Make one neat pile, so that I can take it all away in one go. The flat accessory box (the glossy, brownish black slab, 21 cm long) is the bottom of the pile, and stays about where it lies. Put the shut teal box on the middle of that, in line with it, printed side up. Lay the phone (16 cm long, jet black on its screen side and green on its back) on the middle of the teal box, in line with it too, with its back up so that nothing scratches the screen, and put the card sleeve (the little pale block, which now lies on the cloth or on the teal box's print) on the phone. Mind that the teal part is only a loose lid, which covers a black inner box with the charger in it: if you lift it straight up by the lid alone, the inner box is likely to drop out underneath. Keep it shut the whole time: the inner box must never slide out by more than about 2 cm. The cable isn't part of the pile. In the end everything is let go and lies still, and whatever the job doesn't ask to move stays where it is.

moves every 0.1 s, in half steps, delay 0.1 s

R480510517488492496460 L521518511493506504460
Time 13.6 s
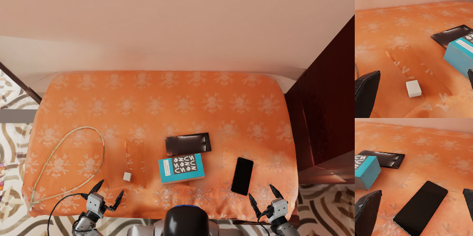C568 R578740274466528590594503534083e562747211 L440743278543526586590496456082e452751214

R460522531477482488460 L539534523487512505460
R429538552461468481460 L572562539478522511460
R409552566452460478460e583460553 L591580548475530513460e484494505
R399564572454456481464e579462578 L605590551477532516463e487498510
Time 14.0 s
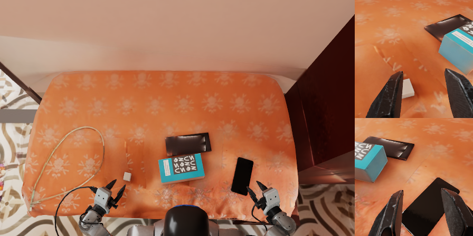C568 R568744283456548576587502549020e569744216 L449752284550537578585494448021e452752215

R396574567457454486480 L612594547481534516479
R395580563469454495500 L610598544489530513500
R402586558479456496500 L605600540495530515500
R406590556493456497500 L587582532498524513500
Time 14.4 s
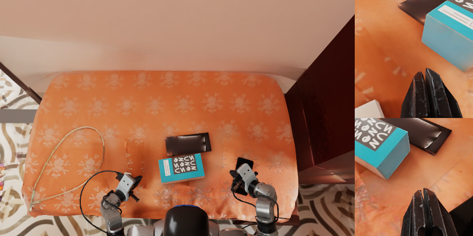C568 R550756295441563551570508571000e577741231 L467770292559548564575495434000e451753218

R409588559507454496500 L568560527501520509500
R426572544512462497500 L538530517501512506500
R443556529514470496500 L520510509502506503500
R470528516511484496500 L508498505
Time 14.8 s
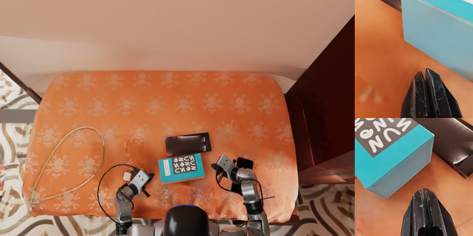C568 R536770302431562538552506585000e573743240 L475778294562552558570497428000e453755222

R488506512508492498500 L506492506
R498494508506498499500 L505492504
R499490510 L505492504
R499488510 L505492504
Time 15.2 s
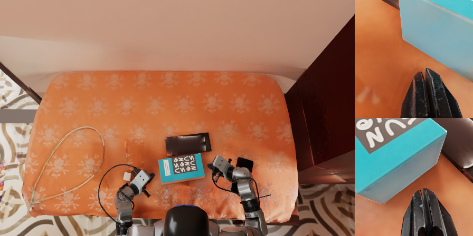C568 R535772303431562537549503587000e572744241 L475778294562552558570498428000e453755222

R498488508 L506492506
R498488508 L506492506
R498490508 L505492504
R498488508 L503492505
R498488508 L503492505
R498488508 L503492505
R498488508 L503492505
R498488508 L503492505
R498490508 L503492505
R500492507 L503492505
R500496504 L504494502
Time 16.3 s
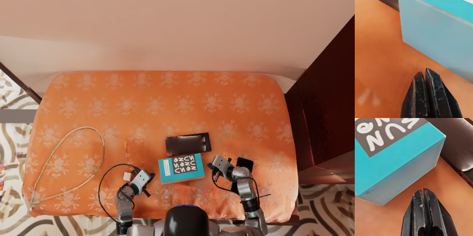C568 R534771304431562537549502587000e572744241 L476777295562552559569499428000e453755222

R502496503
R502496503
R501498502
hold
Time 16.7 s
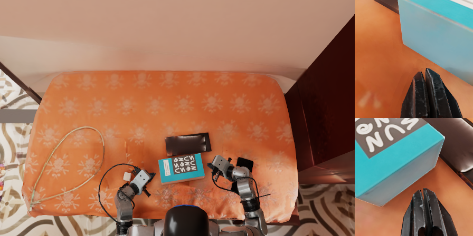C568 R534771304431561538549502587000e572744242 L476777295562551559569499428000e454755222

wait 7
R483496499 L514500503
R467494496498502501500 L529502506
R461496493498500501500 L535500505501502497500
R463496492498496501500 L533498501501504497500
R470492492499494503500 L525496499502506496500
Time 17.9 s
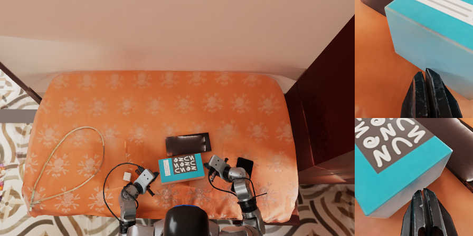C568 R529770303431561539550502587000e570745242 L481777296563551559569499428000e455756223

R470486492501490506500 L522494498501506495500
R472476491500490507500 L518492499501506495500
R469468491500490507500 L515492498501506495500
R463454489499490505500 L510490501504506495500
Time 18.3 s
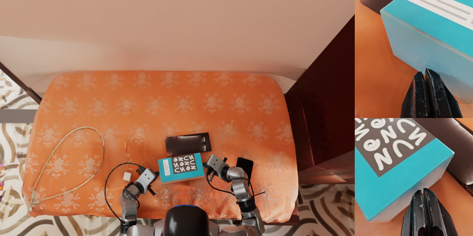C568 R529768304432562540551501586000e570745243 L481777296562551560570499428000e456756223

R458446488497490507500 L506488506505506497500
R453446491497492507500 L504486511507506496500
R453454491495494508500 L504486514506506494500
R457468495496494505500 L506486518505506492500
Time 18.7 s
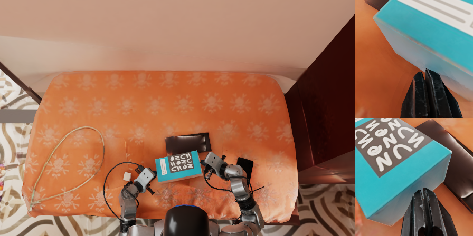C568 R525760305432561540551500586000e569744248 L479777298561551561570500429000e455756224

R461478498496494505500 L507486519503506493500
R469490495496492505500 L512486512503508493500
R475496489494492506500 L514486503503508493500
R477500486496490505500 L516488500505508492500
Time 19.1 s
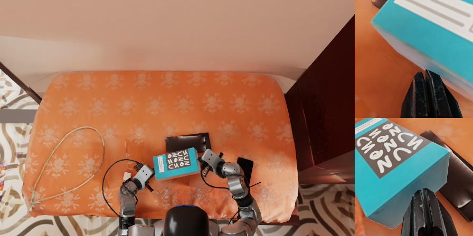C568 R523757307433561542553500585000e568743251 L478777300561551560570500429000e454756227

R478500487496490505500 L518488499506508494500
R478498487496490505500 L516488500504508495500
R478498487496490505500 L516488500504506495500
R478498487496490505500 L516486500504506495500
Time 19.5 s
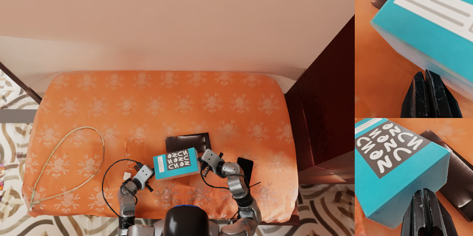C568 R523757307433561541553500585000e568743252 L478777300562551560570500429000e454756227

R478500487496490505500 L516486500504506495500
R478500487496490505500 L516486500504506495500
R483500487496492505500 L516486500504506495500
R484500489496492505500 L516486500504506495500
R484500489498492504500 L516486500506508494500
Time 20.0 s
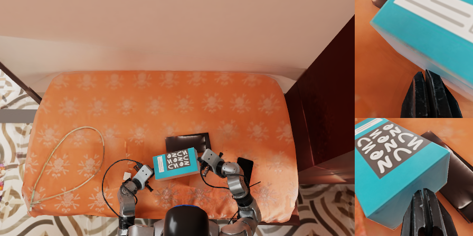C568 R522757307432561541552500585000e568743252 L478777300561551561571499429000e454756227

R484500489496492505500 L516486500506508494500
R484500489498492504500 L516486500506508494500
R484500489498492504500 L516486500504508495500
R484502489495492503500 L518488499504508495500
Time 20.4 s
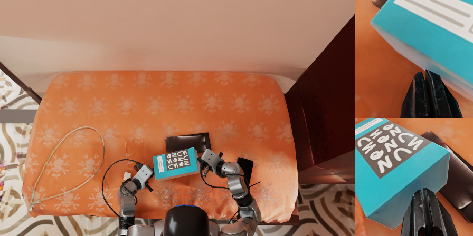C568 R522756307432561541552500585000e568743252 L478777300561551561570500429000e454756227

R484500489496492505500 L518488499504508495500
R484500489496492505500 L516486500506506494500
R484502489498492504500 L516486500506506494500
R483502487495492503500 L516486500506506494500
R484502489495492503500 L516486500504508495500
R486502488495492503500 L516486500504508495500
R486502488498492504500 L516488500504508495500
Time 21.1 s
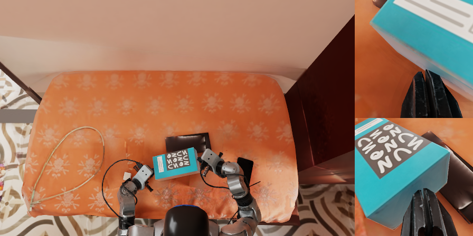C568 R522756307432561541552501585000e568743252 L477777300561551561571500429000e454756227

R486500488498492504500 L516488500504506495500
R480502498498494504500 L513488511504506495500
R477502509496496505500 L511486522503506493500
R475502524496500505500 L507488540503506493500
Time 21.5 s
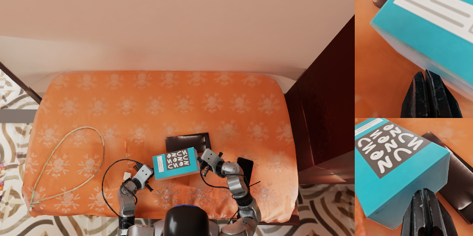C568 R522756308432561542553500585000e567743253 L477777302561551561571500429000e454756229

R476504533495502503500 L507488547503506493500
R477504539497502502500 L510488552503504493500
R477506544497502502500 L512488556503504493500
R479506547497504502500 L513488560504504495500
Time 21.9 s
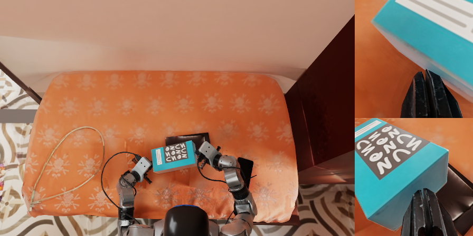C568 R520756316434560545557501582000e563742259 L475777311560550562572499431000e454756237

R478506548497504502500 L511488561504504495500
R477506544497502502500 L513488557504506495500
R475506540497502502500 L514488555504504495500
R477504532 L513486546505504497500
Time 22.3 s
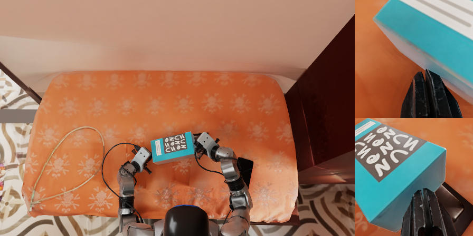C568 R519756326438561549563501578000e560739264 L475777321559550563573498432000e454755246

R476502526497498502500 L514486538505504497500
R478502513497496502500 L515484526505506497500
R477500504498494504500 L516484519505506497500
R483510499499492503500 L520486509505508497500
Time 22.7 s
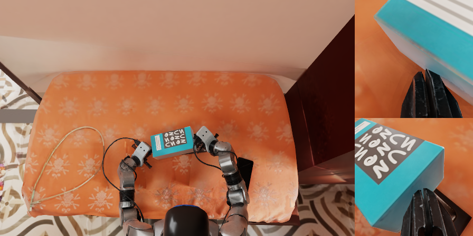C568 R519757330439562550565502576000e558738267 L474778325559551563574498433000e454754250

R489520497500492504500 L522488506503508498500
R495530496500492504500 L523486503502508496500
R499538494499492503500 L522484501502506496500
R499538494498492501500 L521484499501506497500
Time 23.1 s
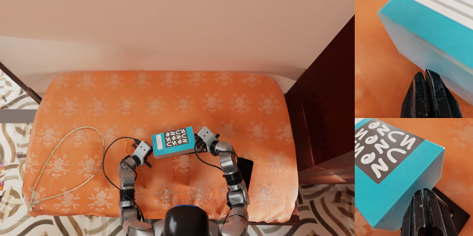C568 R522761332439561551565500576000e558739265 L475777326559550563574499433000e454754250

R500538493497494502500 L519484500
R504530495498494501500 L512490500500504500500
R510524497497496499500 L503494501498502501500
R515516498 L490496499
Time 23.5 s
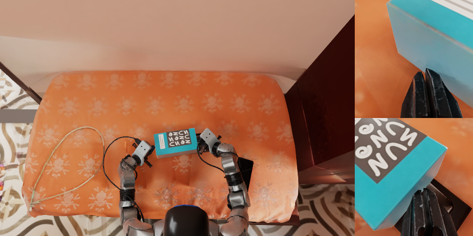C568 R524767331439561550564501576000e559740264 L475776326559551563574499433000e454754251

R522510501498500497500 L479494501500500500500
R543510502502504499500 L482494501
R564512506504508500500 L484496505
R593518507508510505500 L488498503
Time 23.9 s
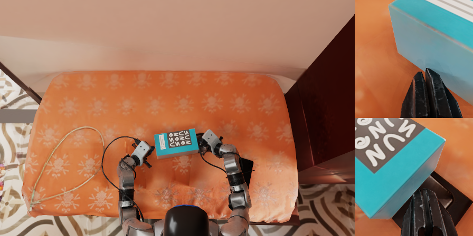C568 R529770331439562550565502576000e561740263 L474776325560551562572499431000e453754251

R608522510510512508500 L488500503
R585532510510512508500 L490498503
R553538508509510507500 L490498503
R524526505505506504500 L490498503
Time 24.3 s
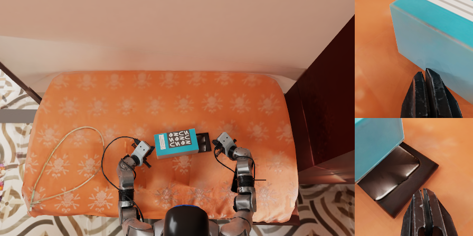C568 R543776332439556556569502573000e564740261 L474776325560551562572498431000e453754251

R514512503 L490498503
R508500505 L490498503
R508498505 L490498503
R506496506 L490498503
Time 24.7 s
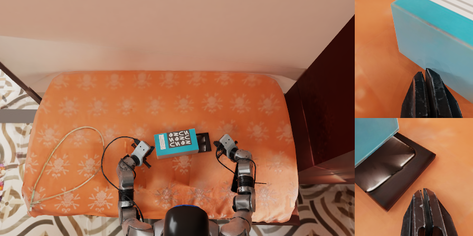C568 R544778331439555557569502572000e563740261 L474776325560551562573498431000e453754251

R506494506 L495498503
R504494507 L497500502
R504494507
R504494507
R506494506
R506494506
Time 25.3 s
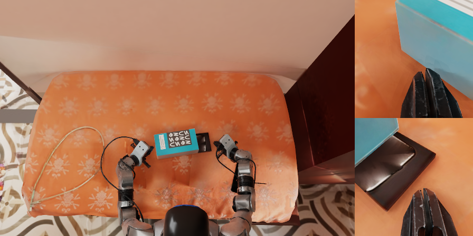C568 R544778331439555557569502572000e563740261 L473776325559551562573498432000e453753251

R505496504
R505496504
R505496504
R496504505 L502496496501498502500
R485510506502500496500 L504494491501496502500
R483518503 L511496491499494503500
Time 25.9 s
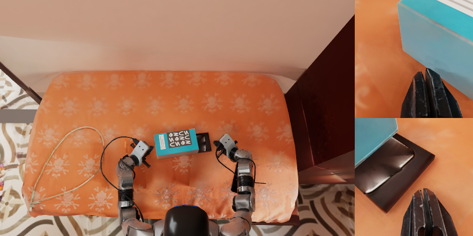C568 R543778332439555558570502572000e563740261 L473775325558551563574499433000e453754250

R487520498 L515498494498492501500
R490516494498498497500 L530500499498498501500
R491512493497498499500 L544502499500504500500
R493512492 L548502502
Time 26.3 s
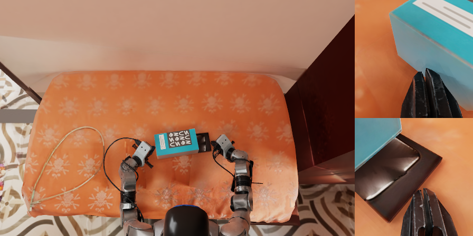C568 R541780332440555558570501572000e561741261 L476774325556551566577499436000e455755250

R494508494 L550500502500508500500
R496510493 L549500504500506500500
R496510493 L545500506500506500500
R496508493 L545500506
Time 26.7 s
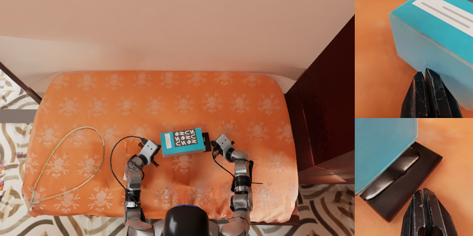C568 R541780332439555558570501572000e561741261 L483774326558550564575499434000e458755251

R496510493 L547502505498506501500
R496510493 L544504504498506501500
R496510493 L546504503498506501500
R496508493 L533502501
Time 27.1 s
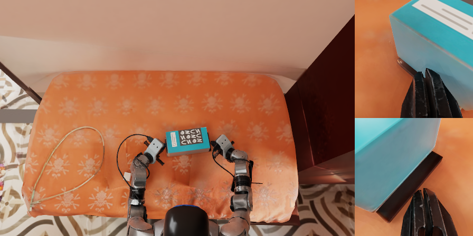C568 R541780332439555558570501572000e561741261 L489773328559550564574499433000e461755253

R496510493 L521504497
R506500499 L497506495498502501500
R515490502499500498500 L478508494498500504500
R535474500502502499500 L466478494
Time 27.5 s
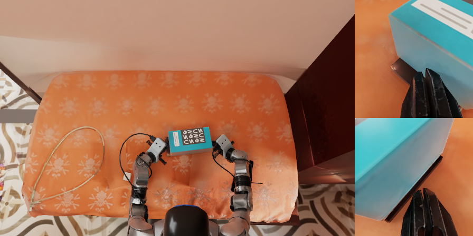C568 R541780332439555557569502572000e562741260 L489774328559551563573499432000e461754254

R553458499504506500500 L464446494
R564450471513520513540 L467422492
R564454443518536526540 L472416491
R557456436520548530540 L483448494
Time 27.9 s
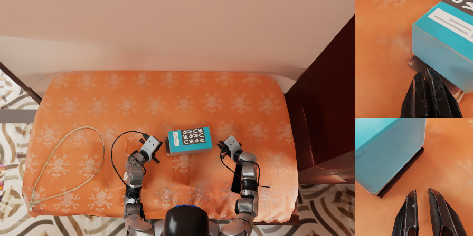C568 R552777325443551565577504564030e566743252 L482763327558552563573501432000e457752256

R549452445519552528540 L494478494
R544460446509554523538 L502498496
R546470440499558517523
R546478437487564505508
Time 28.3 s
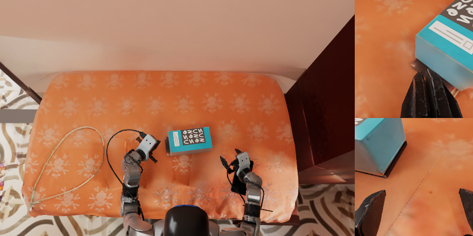C568 R560772315463540584593513535081e565750233 L481760327558552563573500432000e455751258

R546484433476568498500
R552490423466572486500
R554496412458574481500
R549502415462560479500
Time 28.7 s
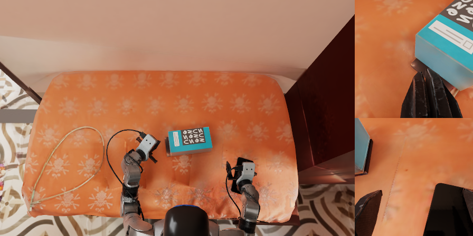C568 R568769303502554584599511490082e558753226 L481760327558552563573499432000e455751258

R543506423470546481500
R526508450481524488500
R512506474490510494500
R509506488493504497500
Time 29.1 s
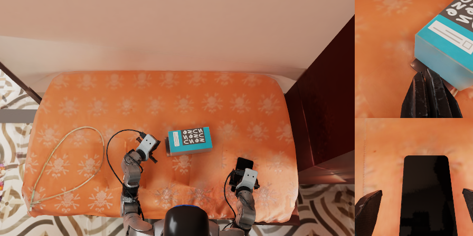C568 R573769294521563575596502471082e553755227 L481760327558552562573499432000e455751258

R504504491
R502504492
R500504493
R501506495
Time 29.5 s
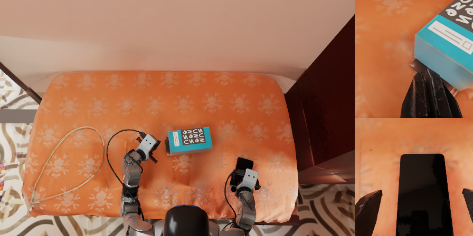C568 R573769294522564574596502470082e553755227 L481760327558552562573499432000e455751258

R501506495
R501506495
R501506495
R501506495
R501506495
R498506497
R498504497
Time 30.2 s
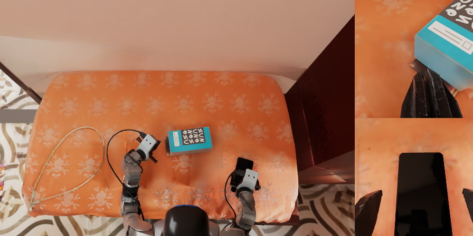C568 R573769294522564574595501470082e553755227 L481760327558552562573499432000e455751258

hold
hold
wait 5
R505512513
R512524523
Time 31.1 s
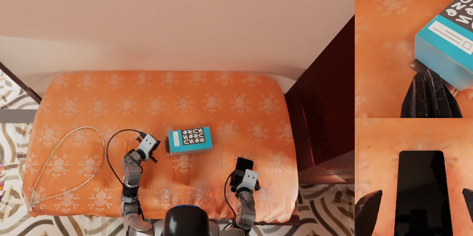C568 R573769294522564574595501470082e553755226 L481760327558552563573499432000e455751258

R514542527
R511550526
R506546515
R504538507
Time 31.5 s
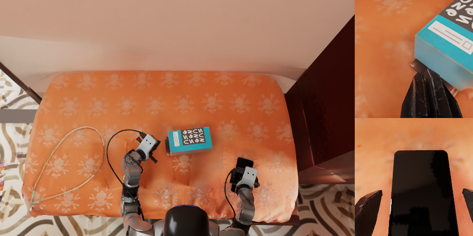C568 R575778298522565573595501470082e554754226 L481760327558552563573499432000e455751258

R502520503
R500508504
R499502503502500499460
R500502500500502500460
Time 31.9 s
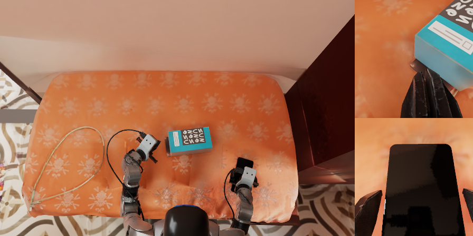C568 R575780298523564573595500470072e553754225 L481760327558552563573499432000e455751258

R500502500500500500460
R500502500498500501460
R498502501498500501460
R495474503501498502490
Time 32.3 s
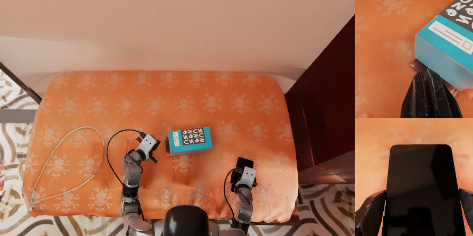C568 R576780298523564573595500469072e553755225 L481760327558552563573499432000e455751258

R491444505504496502490
R463408524525486511490 L510488501497508483540
R437382547547474516490 L518476503496514465540
R412388560558460523490 L533458504489524439540
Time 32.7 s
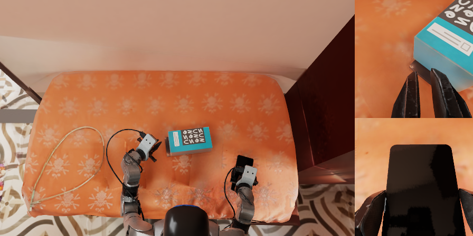C568 R571769301516558580597507476072e553755227 L483758327564548560571493430030e455750259

R405392566565454527490 L541446503486530422540
R405400566562448530490 L544438504484532414539
R403410560557446533490 L543438502483532413524
R406414556549444539490 L543436502484530414508
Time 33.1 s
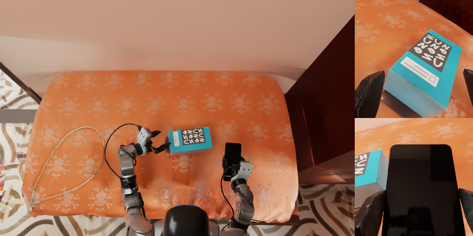C568 R555754312483527595596527509073e553755230 L490748329589516544546459421081e459747265

R411414553543444542490e515494556 L541436503482526415500
R411414551535442547490e513490572 L543436502484522419500
R414416547530444550490 L543436502482520420500
R408414548522444559490 L545440501484516423500
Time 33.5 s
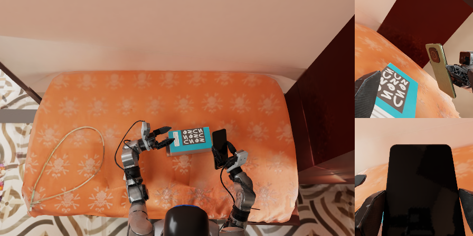C568 R540740322450499586577544546073e553753241 L499738329592475532509437423081e464744270

R410412549516446562490 L549444501484514423500e541496510
R404408553511450566490 L541460499489508439500
R403404556509456567490 L532472499493504453500
R420418545508468553490 L520482498498502473500
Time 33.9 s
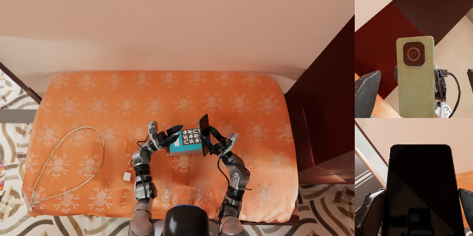C568 R522726332433471568541562567073e549749256 L507732329578445530480433429081e470743272

R442432535506478538490 L509488499500502488500
R471458517505488520490 L502490499
R487466505507494512490 L503494498
R495472499507496508490 L502492499
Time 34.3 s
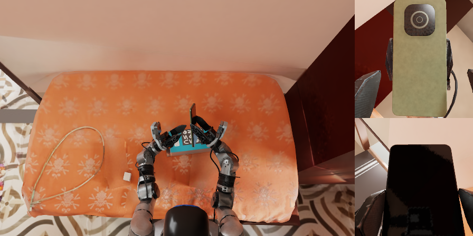C568 R515721337432462563527567569073e544745263 L508731329576442531477433429081e472743272

R495470496509496507490 L502492499
R493470497509496507490 L502494499
R492470495509496507490 L502492499
R492470495509496507490 L502492499
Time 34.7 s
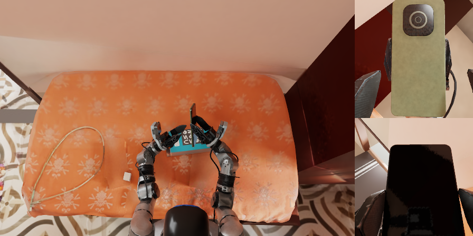C568 R515722337433462563527567569073e544745263 L508731329576442531477433430081e472743272

R494470494508496505490 L502492499
R495470496508496505490 L502492499
R495470496508496505490 L502492499
R495470496508496505490 L502492499
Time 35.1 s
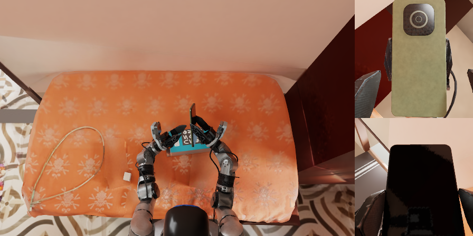C568 R515722337433462563526568569073e544745263 L508731329576442531477433430081e472743272

R495470496509496504490 L502492499
R495470496509496504490 L502494499
R495470496510496506490 L502498499
R495470496510496506490
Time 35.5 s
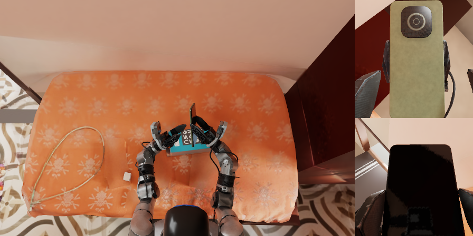C568 R515722337433462563526567569073e544745263 L508730329575441530476434429081e472743272

R495472496508496505490
R495472496508496505490
R495472496508496505490
R495470496509496504490
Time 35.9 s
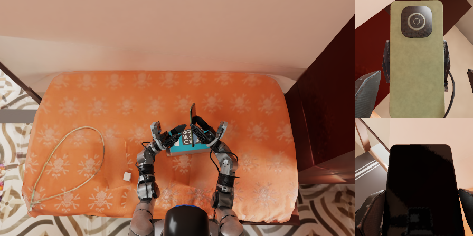C568 R515722337433461563526567569073e544745263 L508730329575441530476434429081e472743272

R495470496509496504490
R495470496508496505490 L515492502498502497500
R495470496508496505490 L531486505495502496500
R495470496508496505490 L543484502492502495500
R495470496509496504490 L547484500493502497500
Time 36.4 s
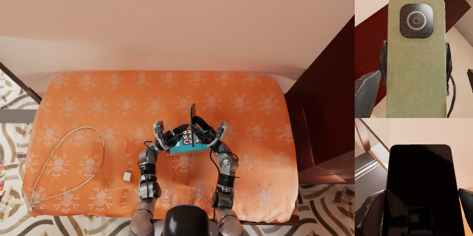C568 R515722337432462563526568569073e544745263 L513728330575441530474432431081e475743272

R495470496509498504490 L538486498
R496476498507498503490 L530492499
R493478497507496503490 L520494498
R496480498507498503490 L509498499
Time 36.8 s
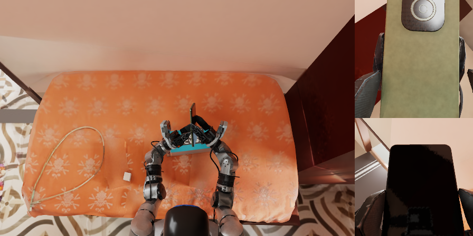C568 R515720337433461562526567570073e544745264 L518726329574440531473432432081e478743272

R495480496507498503490
R495480496507498503490
R495480496505496504490 L503500498
R496482498505496504490 L503500498
R495482496505496504490
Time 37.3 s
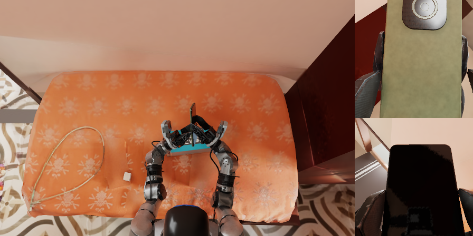C568 R515720337433460562525567570073e544744264 L518726329574440531474432432081e479743271

R496482498505498501490
R496480498505498501490
R496480498507498503490
R496480498507498503490
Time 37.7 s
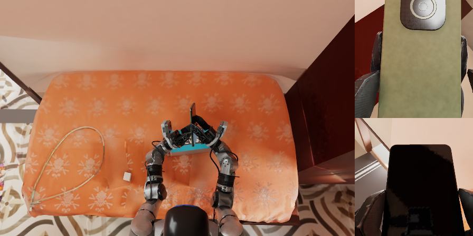C568 R515720337433460562525567570073e544744264 L518726329574440531473432432081e479743271

R496480498507498503490
R495482496505498501490
R495482496505496501490
R495484496504496502490
R496486498
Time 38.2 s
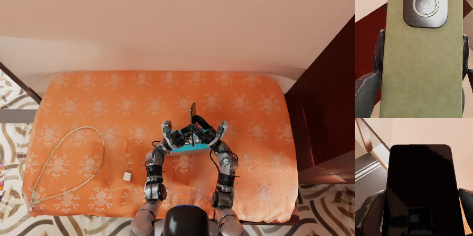C568 R515720337433460562525566570073e544744264 L518726329574440531473432432081e479743271

R496486498
R496488498
R497488499
R497488499
R497488499 L502500503
R498488497 L501502506503500501500
R498488497 L500502504503500501460
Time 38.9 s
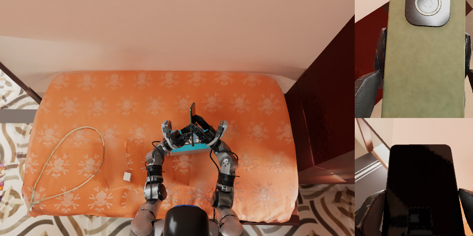C568 R515719336432459561524566571073e544744264 L519726330574440531473432432081e479743271

R499490498 L499502503502500503460
R498490497 L502504503500498504460
R498490497 L502504503500498504460
R498490497 L501504502500498504460
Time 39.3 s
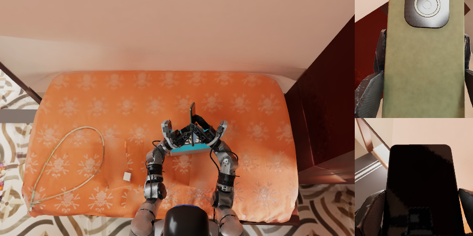C568 R515719337432460562525567570073e544744264 L518726330573439530472433431073e479742272

R498490497 L501504502
R498490497 L502504503
R499490498504500502514 L502504503
R499490498504500502511 L502504503
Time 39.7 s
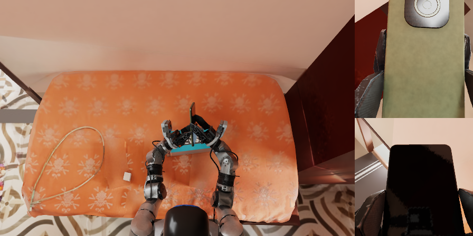C568 R515719336432459561524566571073e544744264 L518726330573439530472433431073e479742272

R499492498503500501509 L502504503
hold
hold
hold
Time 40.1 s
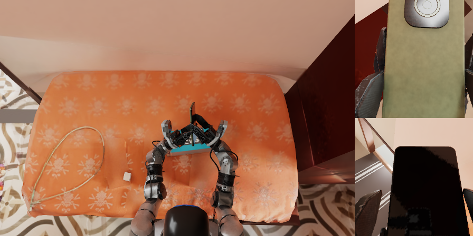C568 R515718336433458561524566571082e544744264 L518726330574440531473433431073e479742272

hold
R500502500 L502500499
R500506500499500498500 L502496499503502501490
R515502498 L494496501
R530500496 L485500502
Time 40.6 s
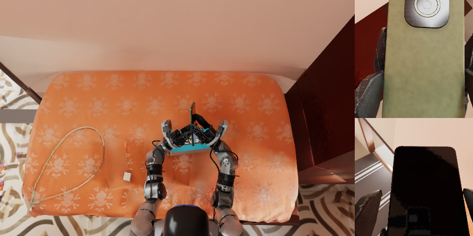C568 R515718336432459561524565572082e545744264 L518726330574440530473433431073e478742272

R547490493 L464512505502498503490
R559482490501500502500 L445520510503498510490
R576480487497488502500 L455530506512498532490
R592472482497478502500 L473538502518500554490
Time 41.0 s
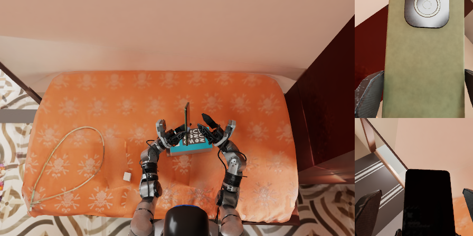C568 R525714334431457558524563574082e552740265 L510731332579447531480431430073e473741274

R604464482495472503500 L493538497526502566490
R596466482491468505500 L505534497526504571490
R582472486491478505500 L508530498527506572490
R560494495486484504500 L509528499525508573490
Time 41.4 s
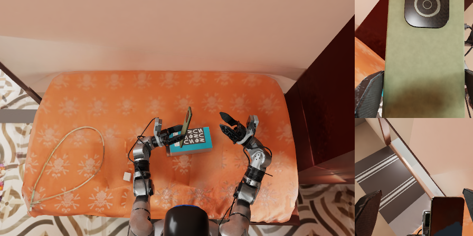C568 R542703331422456545511562578082e564730269 L510740331595482524507438422073e467738276

R531510498489492502500 L506528499525512573490
R518514503491500501500 L506528499525514573490e480466517
R509516504493502500500 L503530498524516574490e485460518
R509512504495504499500 L507530496523520573490
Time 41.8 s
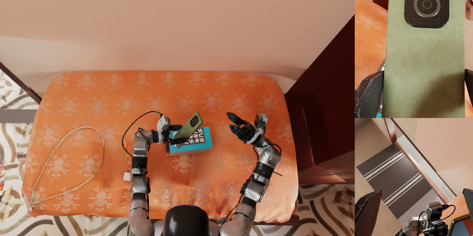C568 R545703330421457543507564577082e568724270 L510746331596525516526457414073e465733278

R509510504496504500500 L509530495523526570490
R509508504 L502536499524526572490
R509510504 L497540502527528572490
R509510504496504500500 L497544502527528572490
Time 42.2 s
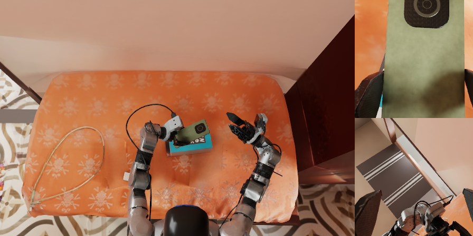C568 R545703330421457543507564577082e568724270 L511753330578562508524481405073e467727281

R509510504496504500500 L498538501523526558490
R509510504496502500500 L495532503519518544490
R509510504496502500500 L494514506512510523490
R508512505493504500500 L499498505507504508490
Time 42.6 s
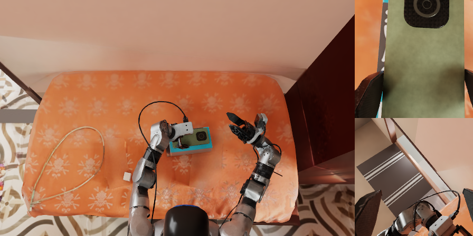C568 R545704330421456542506564577082e568724270 L511760329556582505514497401073e471724283

R508510505495504499500 L502486508
R508508502 L502486508
R509506504 L501486506
R509506504 L503486505
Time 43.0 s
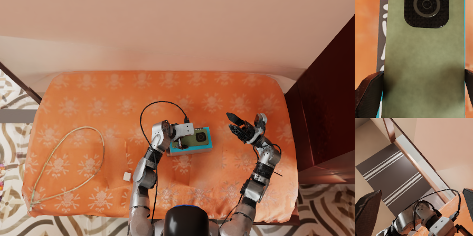C568 R545704330420457543507564576082e568724270 L510760330556583505514497401073e471723283

R509508504 L504486507
R509506504 L501488506
R509506504 L501488506
R509506504 L501486506
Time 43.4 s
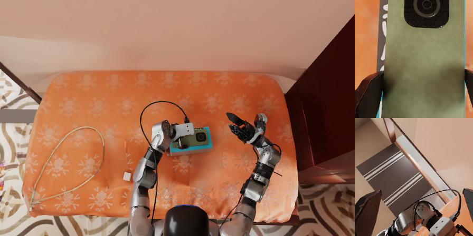C568 R545704330421457543507564576082e568724270 L511760330556583505513498401073e471723283

R509506504 L501486506
R509506504 L501486506
R509508504 L501486506
R509506504 L502494508505498497490
R507506503 L503504510506498494490
R507506503 L503508510506498494490
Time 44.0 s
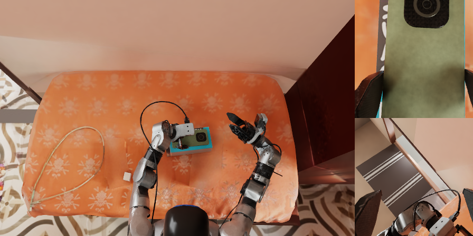C568 R545704330421457543507565576082e568724270 L510761330556583506514498401073e471724283

R505506501 L505506509506498494490
R507506503 L504498507504498495490
R507506503 L504494507503498493490
R507506503 L503494505501498495514
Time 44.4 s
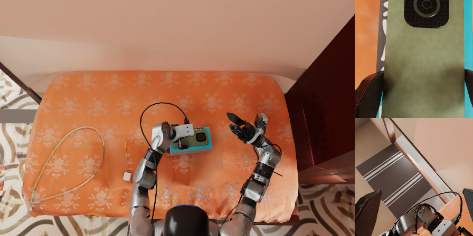C568 R545704330421457544507565576082e568724270 L511762330557582508513500401073e471725282

R505504501 L503494505501498495510
R505504501 L500494504502498496508
R505504501 L501496502
R507506503 L501496502
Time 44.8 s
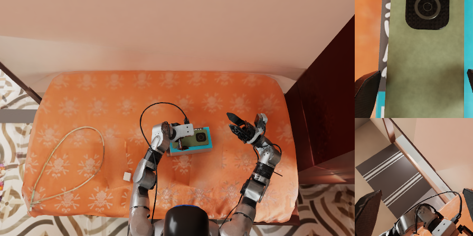C568 R545704330421457544507565576082e568724270 L511762330557582508513501401081e471725282

R507506503 L500496504
R507506503 L499496503
R505504501 L487472501
R505506501 L476446498500496496500
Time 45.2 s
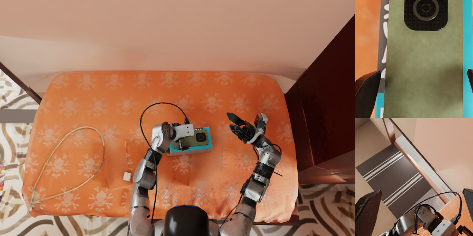C568 R545704330421457544507565576082e568724270 L511762330557582509513501401081e468726281

R505504501 L437444480502490487500
R505504501 L409452461504486479500
R505504501 L396468443506478471480e368544432
R505504501 L401472440507474465480e380538413
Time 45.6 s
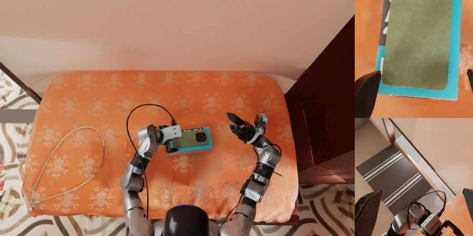C568 R546704331421457544507565576082e568724270 L494758324560579513523499403073e455731274

R505504501 L403482439510464466489
R505504501 L408488443513454467500
R505504501 L404488448517440474500
R505504501 L398490449517430478500
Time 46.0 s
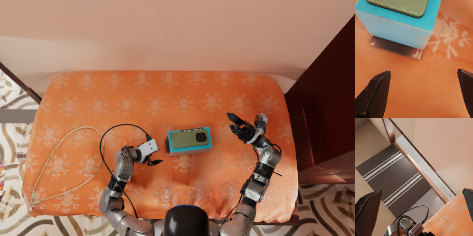C568 R546704331421457544507565576082e568724270 L477762310567568529546493411062e440740254

R504504502 L389492450522418487500
R504504502 L384500446523408491500
R505504501 L375506439523408500500
R503504501 L368510435522410506500
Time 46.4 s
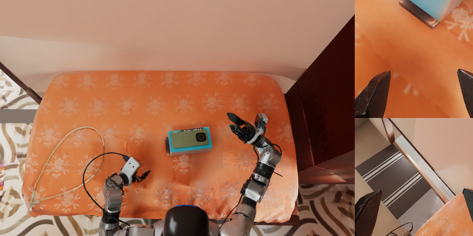C568 R546704331421458544507565575082e568723270 L461766298551559563582491443062e443749230

R503502501 L384510446518432510500
L407508458513454511500
L441502475507476512500
L462502483501488509500
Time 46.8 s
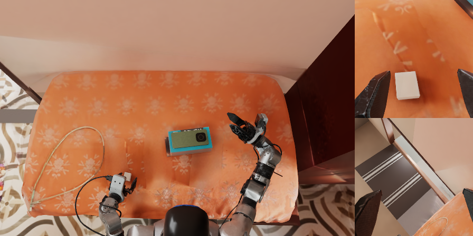C568 R546704331421458544507565575082e568723270 L448768290527553580595496470062e452752215

L475502489497494507500
L479504489496494505500
L481504488496494505500
L482504490496494505500
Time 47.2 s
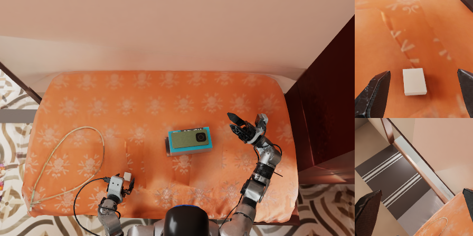C568 R546705331421458545508565575082e568724270 L447768290526553581596497471062e453752214

L482504490498496504500
L482504490498496504500
L482504490498496504500
L483504487496494505500
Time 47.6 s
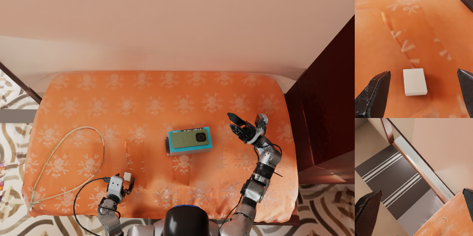C568 R546705331421458545508565575082e568724270 L447768291526553581596497471062e453752214

L483504487496494505500
L484504489496494505500
L483504487496494505500
L484504489496496505500
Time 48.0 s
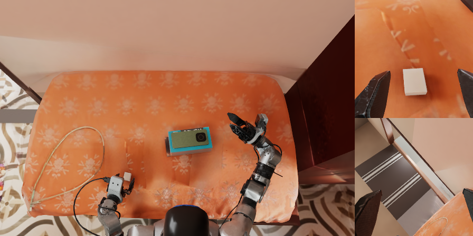C568 R546705331421458545508566575082e568724270 L447768291526553581596497471062e453752214

L482520497496492505500
L478536506495490508500
L478554506493488509500
L479562501493490509500
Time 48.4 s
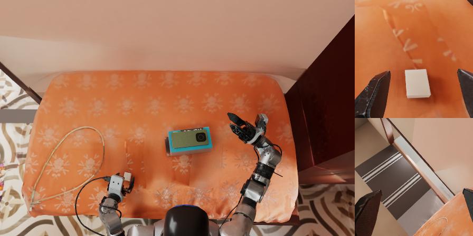C568 R546705331421458545508566575082e568724270 L446772293523553581596498474062e454753215

L483556494492492507500
L483546491495494508500
L485528490496496505500
L484516489498496504500
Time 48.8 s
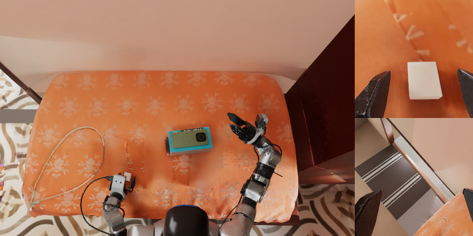C568 R546705331421458545508566575082e568724270 L446779293521555581597499476062e456754215

L483508487496496505460
L484504489496496505460
L486504488496496505460
L486504488496496505471
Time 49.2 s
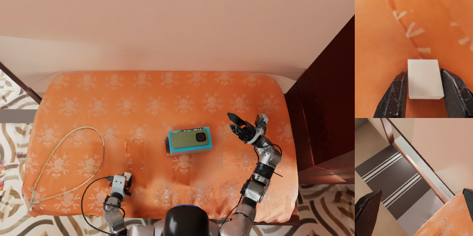C568 R546705331421458545508566575082e568724270 L446780293521555581597498476027e456754215

L486504488498496504473
L484504489498496504473
L484504489498496504473
L488478488496498505490
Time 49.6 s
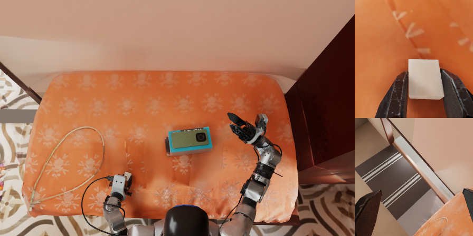C568 R546705331421458545508566575082e568724270 L446780294521555581597499476027e456754216

L493450492
L532426514500508500490
L569420533502518496490
L599434545500528493490
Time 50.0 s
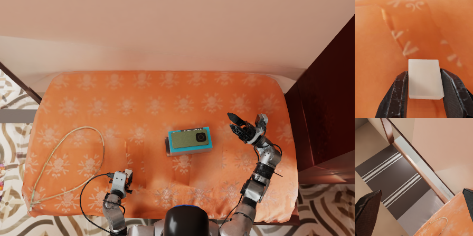C568 R546705331421458545508566575082e568724270 L452768298526553581595499470027e453754222

L609452546498532492490
L613468549497532495490
L614474551498534497490
L615482552496534500490
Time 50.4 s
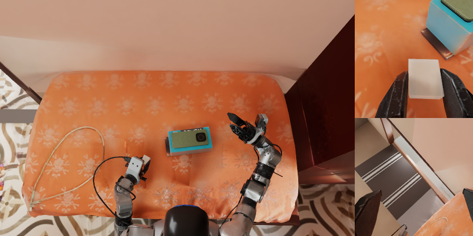C568 R546705331421458545508566575082e568724270 L474757310546547575586497449027e452754241

L613488556493532504490
L614496558488528507490
L613498561487526510490
L611504562488520512490
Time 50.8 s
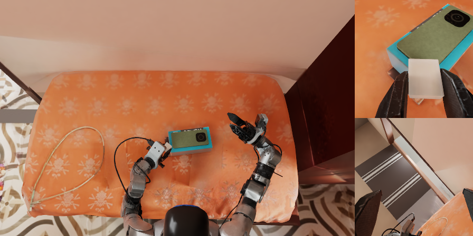C568 R546705331421458545508566575082e568724270 L497751321560549563573499432027e458750260

L611510564488516512490
L575528551492510510490
L538548536493504509490
L507536519
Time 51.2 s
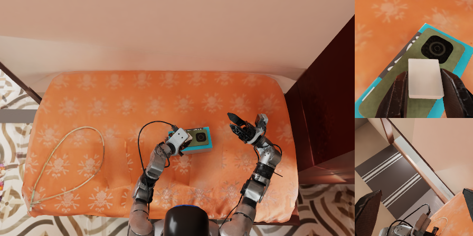C568 R546705331421458545508566575082e568724270 L513755329563557554566499424027e467744271

L500512512
L494500506
L492498507
L494498506
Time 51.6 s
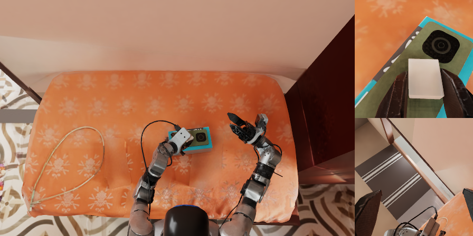C568 R546705331421458545508566575082e568724270 L514756330563557553565499424027e468744271

L494498506
L492498507
L492498507
L492498507
L492498507
L492496507
L492496507
L491498505
L493506509502496496490
L496514512502496496490
L496516516504496495490
L494514517502496496490
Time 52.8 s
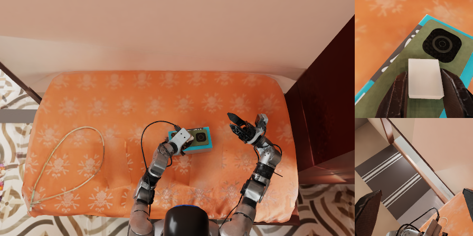C568 R546705331421458545508566575082e568724270 L515759331563556553565499424027e468745270

L494508513502496496490
L493504509
L491504505499494498527
L489504504499494498527
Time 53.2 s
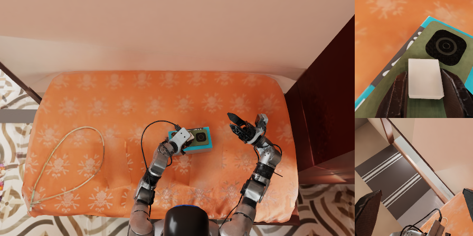C568 R546705331421458545508566575082e568724270 L515759332564555554565500424031e468745270

L489504504499494498522
L490498506
L490498506
L491498505
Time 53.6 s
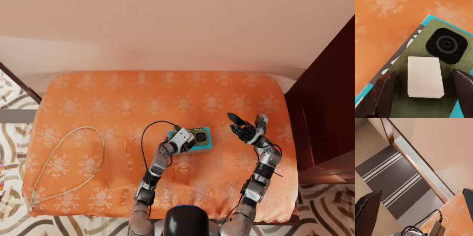C568 R546705331421458545508566575082e568724270 L515760332564555554565499424053e468745270

L491498505
L487478501
L482458497
L458436492
L440426489502498499500
L437444489
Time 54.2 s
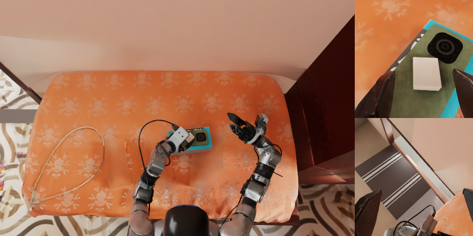C568 R546705331421458545508566575082e568724270 L509752330562556555566501425053e465743271

L445464491500500496500
L467482496499500494500
L481490500499498494500
L491494501
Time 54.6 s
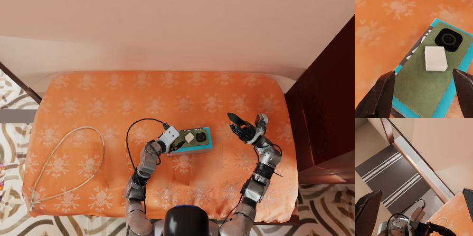C568 R546705331421458545508566575082e568724270 L504748329564556554564500424053e460741272

L490496503
L490496503
L491496505
L491496505
L491496505
L490496503
L490496503
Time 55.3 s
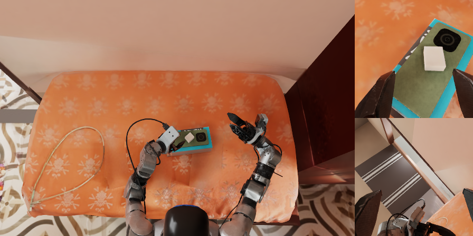C568 R546705331421458545508566575082e568724270 L503748329564555554565500424053e460741272

L493496504
L493496504
L493498504
L493498504
L493498504
L493496504
L493496504
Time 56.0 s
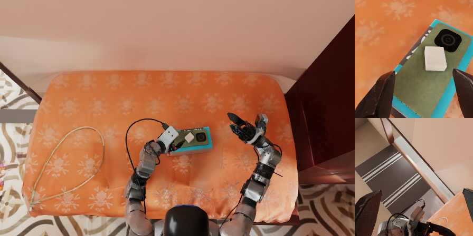C568 R546705331421458545508566575082e568724270 L503747329564555554565499424053e460741272

L495498503
L497498502
L495498503
L497498502
L497498502
L497498502
L497498502
L497498502
L497498502
hold
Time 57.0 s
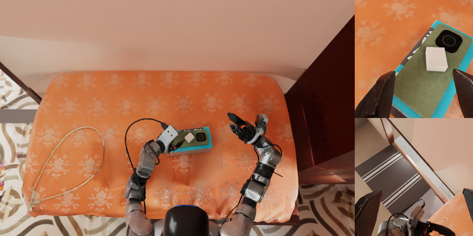C568 R546705331421458545508566575082e568724270 L503747329564554555566499425053e460741272

hold
hold
hold
hold
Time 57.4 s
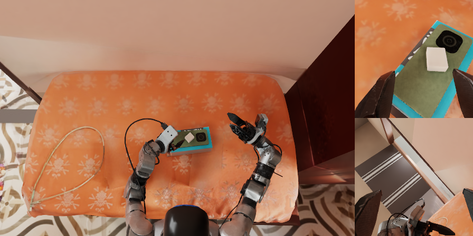C568 R546705331421458545508566575082e568724270 L502747329564554555566499425053e460741272

hold
hold
hold
hold
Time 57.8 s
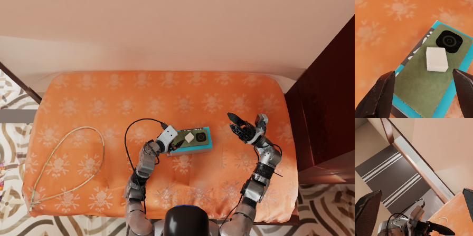C568 R546705331421458545508566575082e568724270 L502747329564554555566499425053e460741272

hold
hold
hold
hold
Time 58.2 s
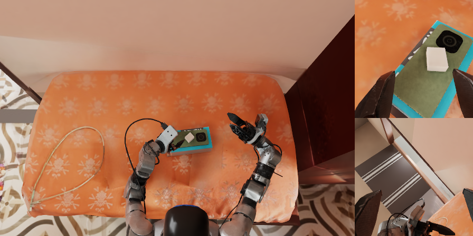C568 R546705331421458545508566575082e568724270 L502747329564554555566499425053e460741272

done
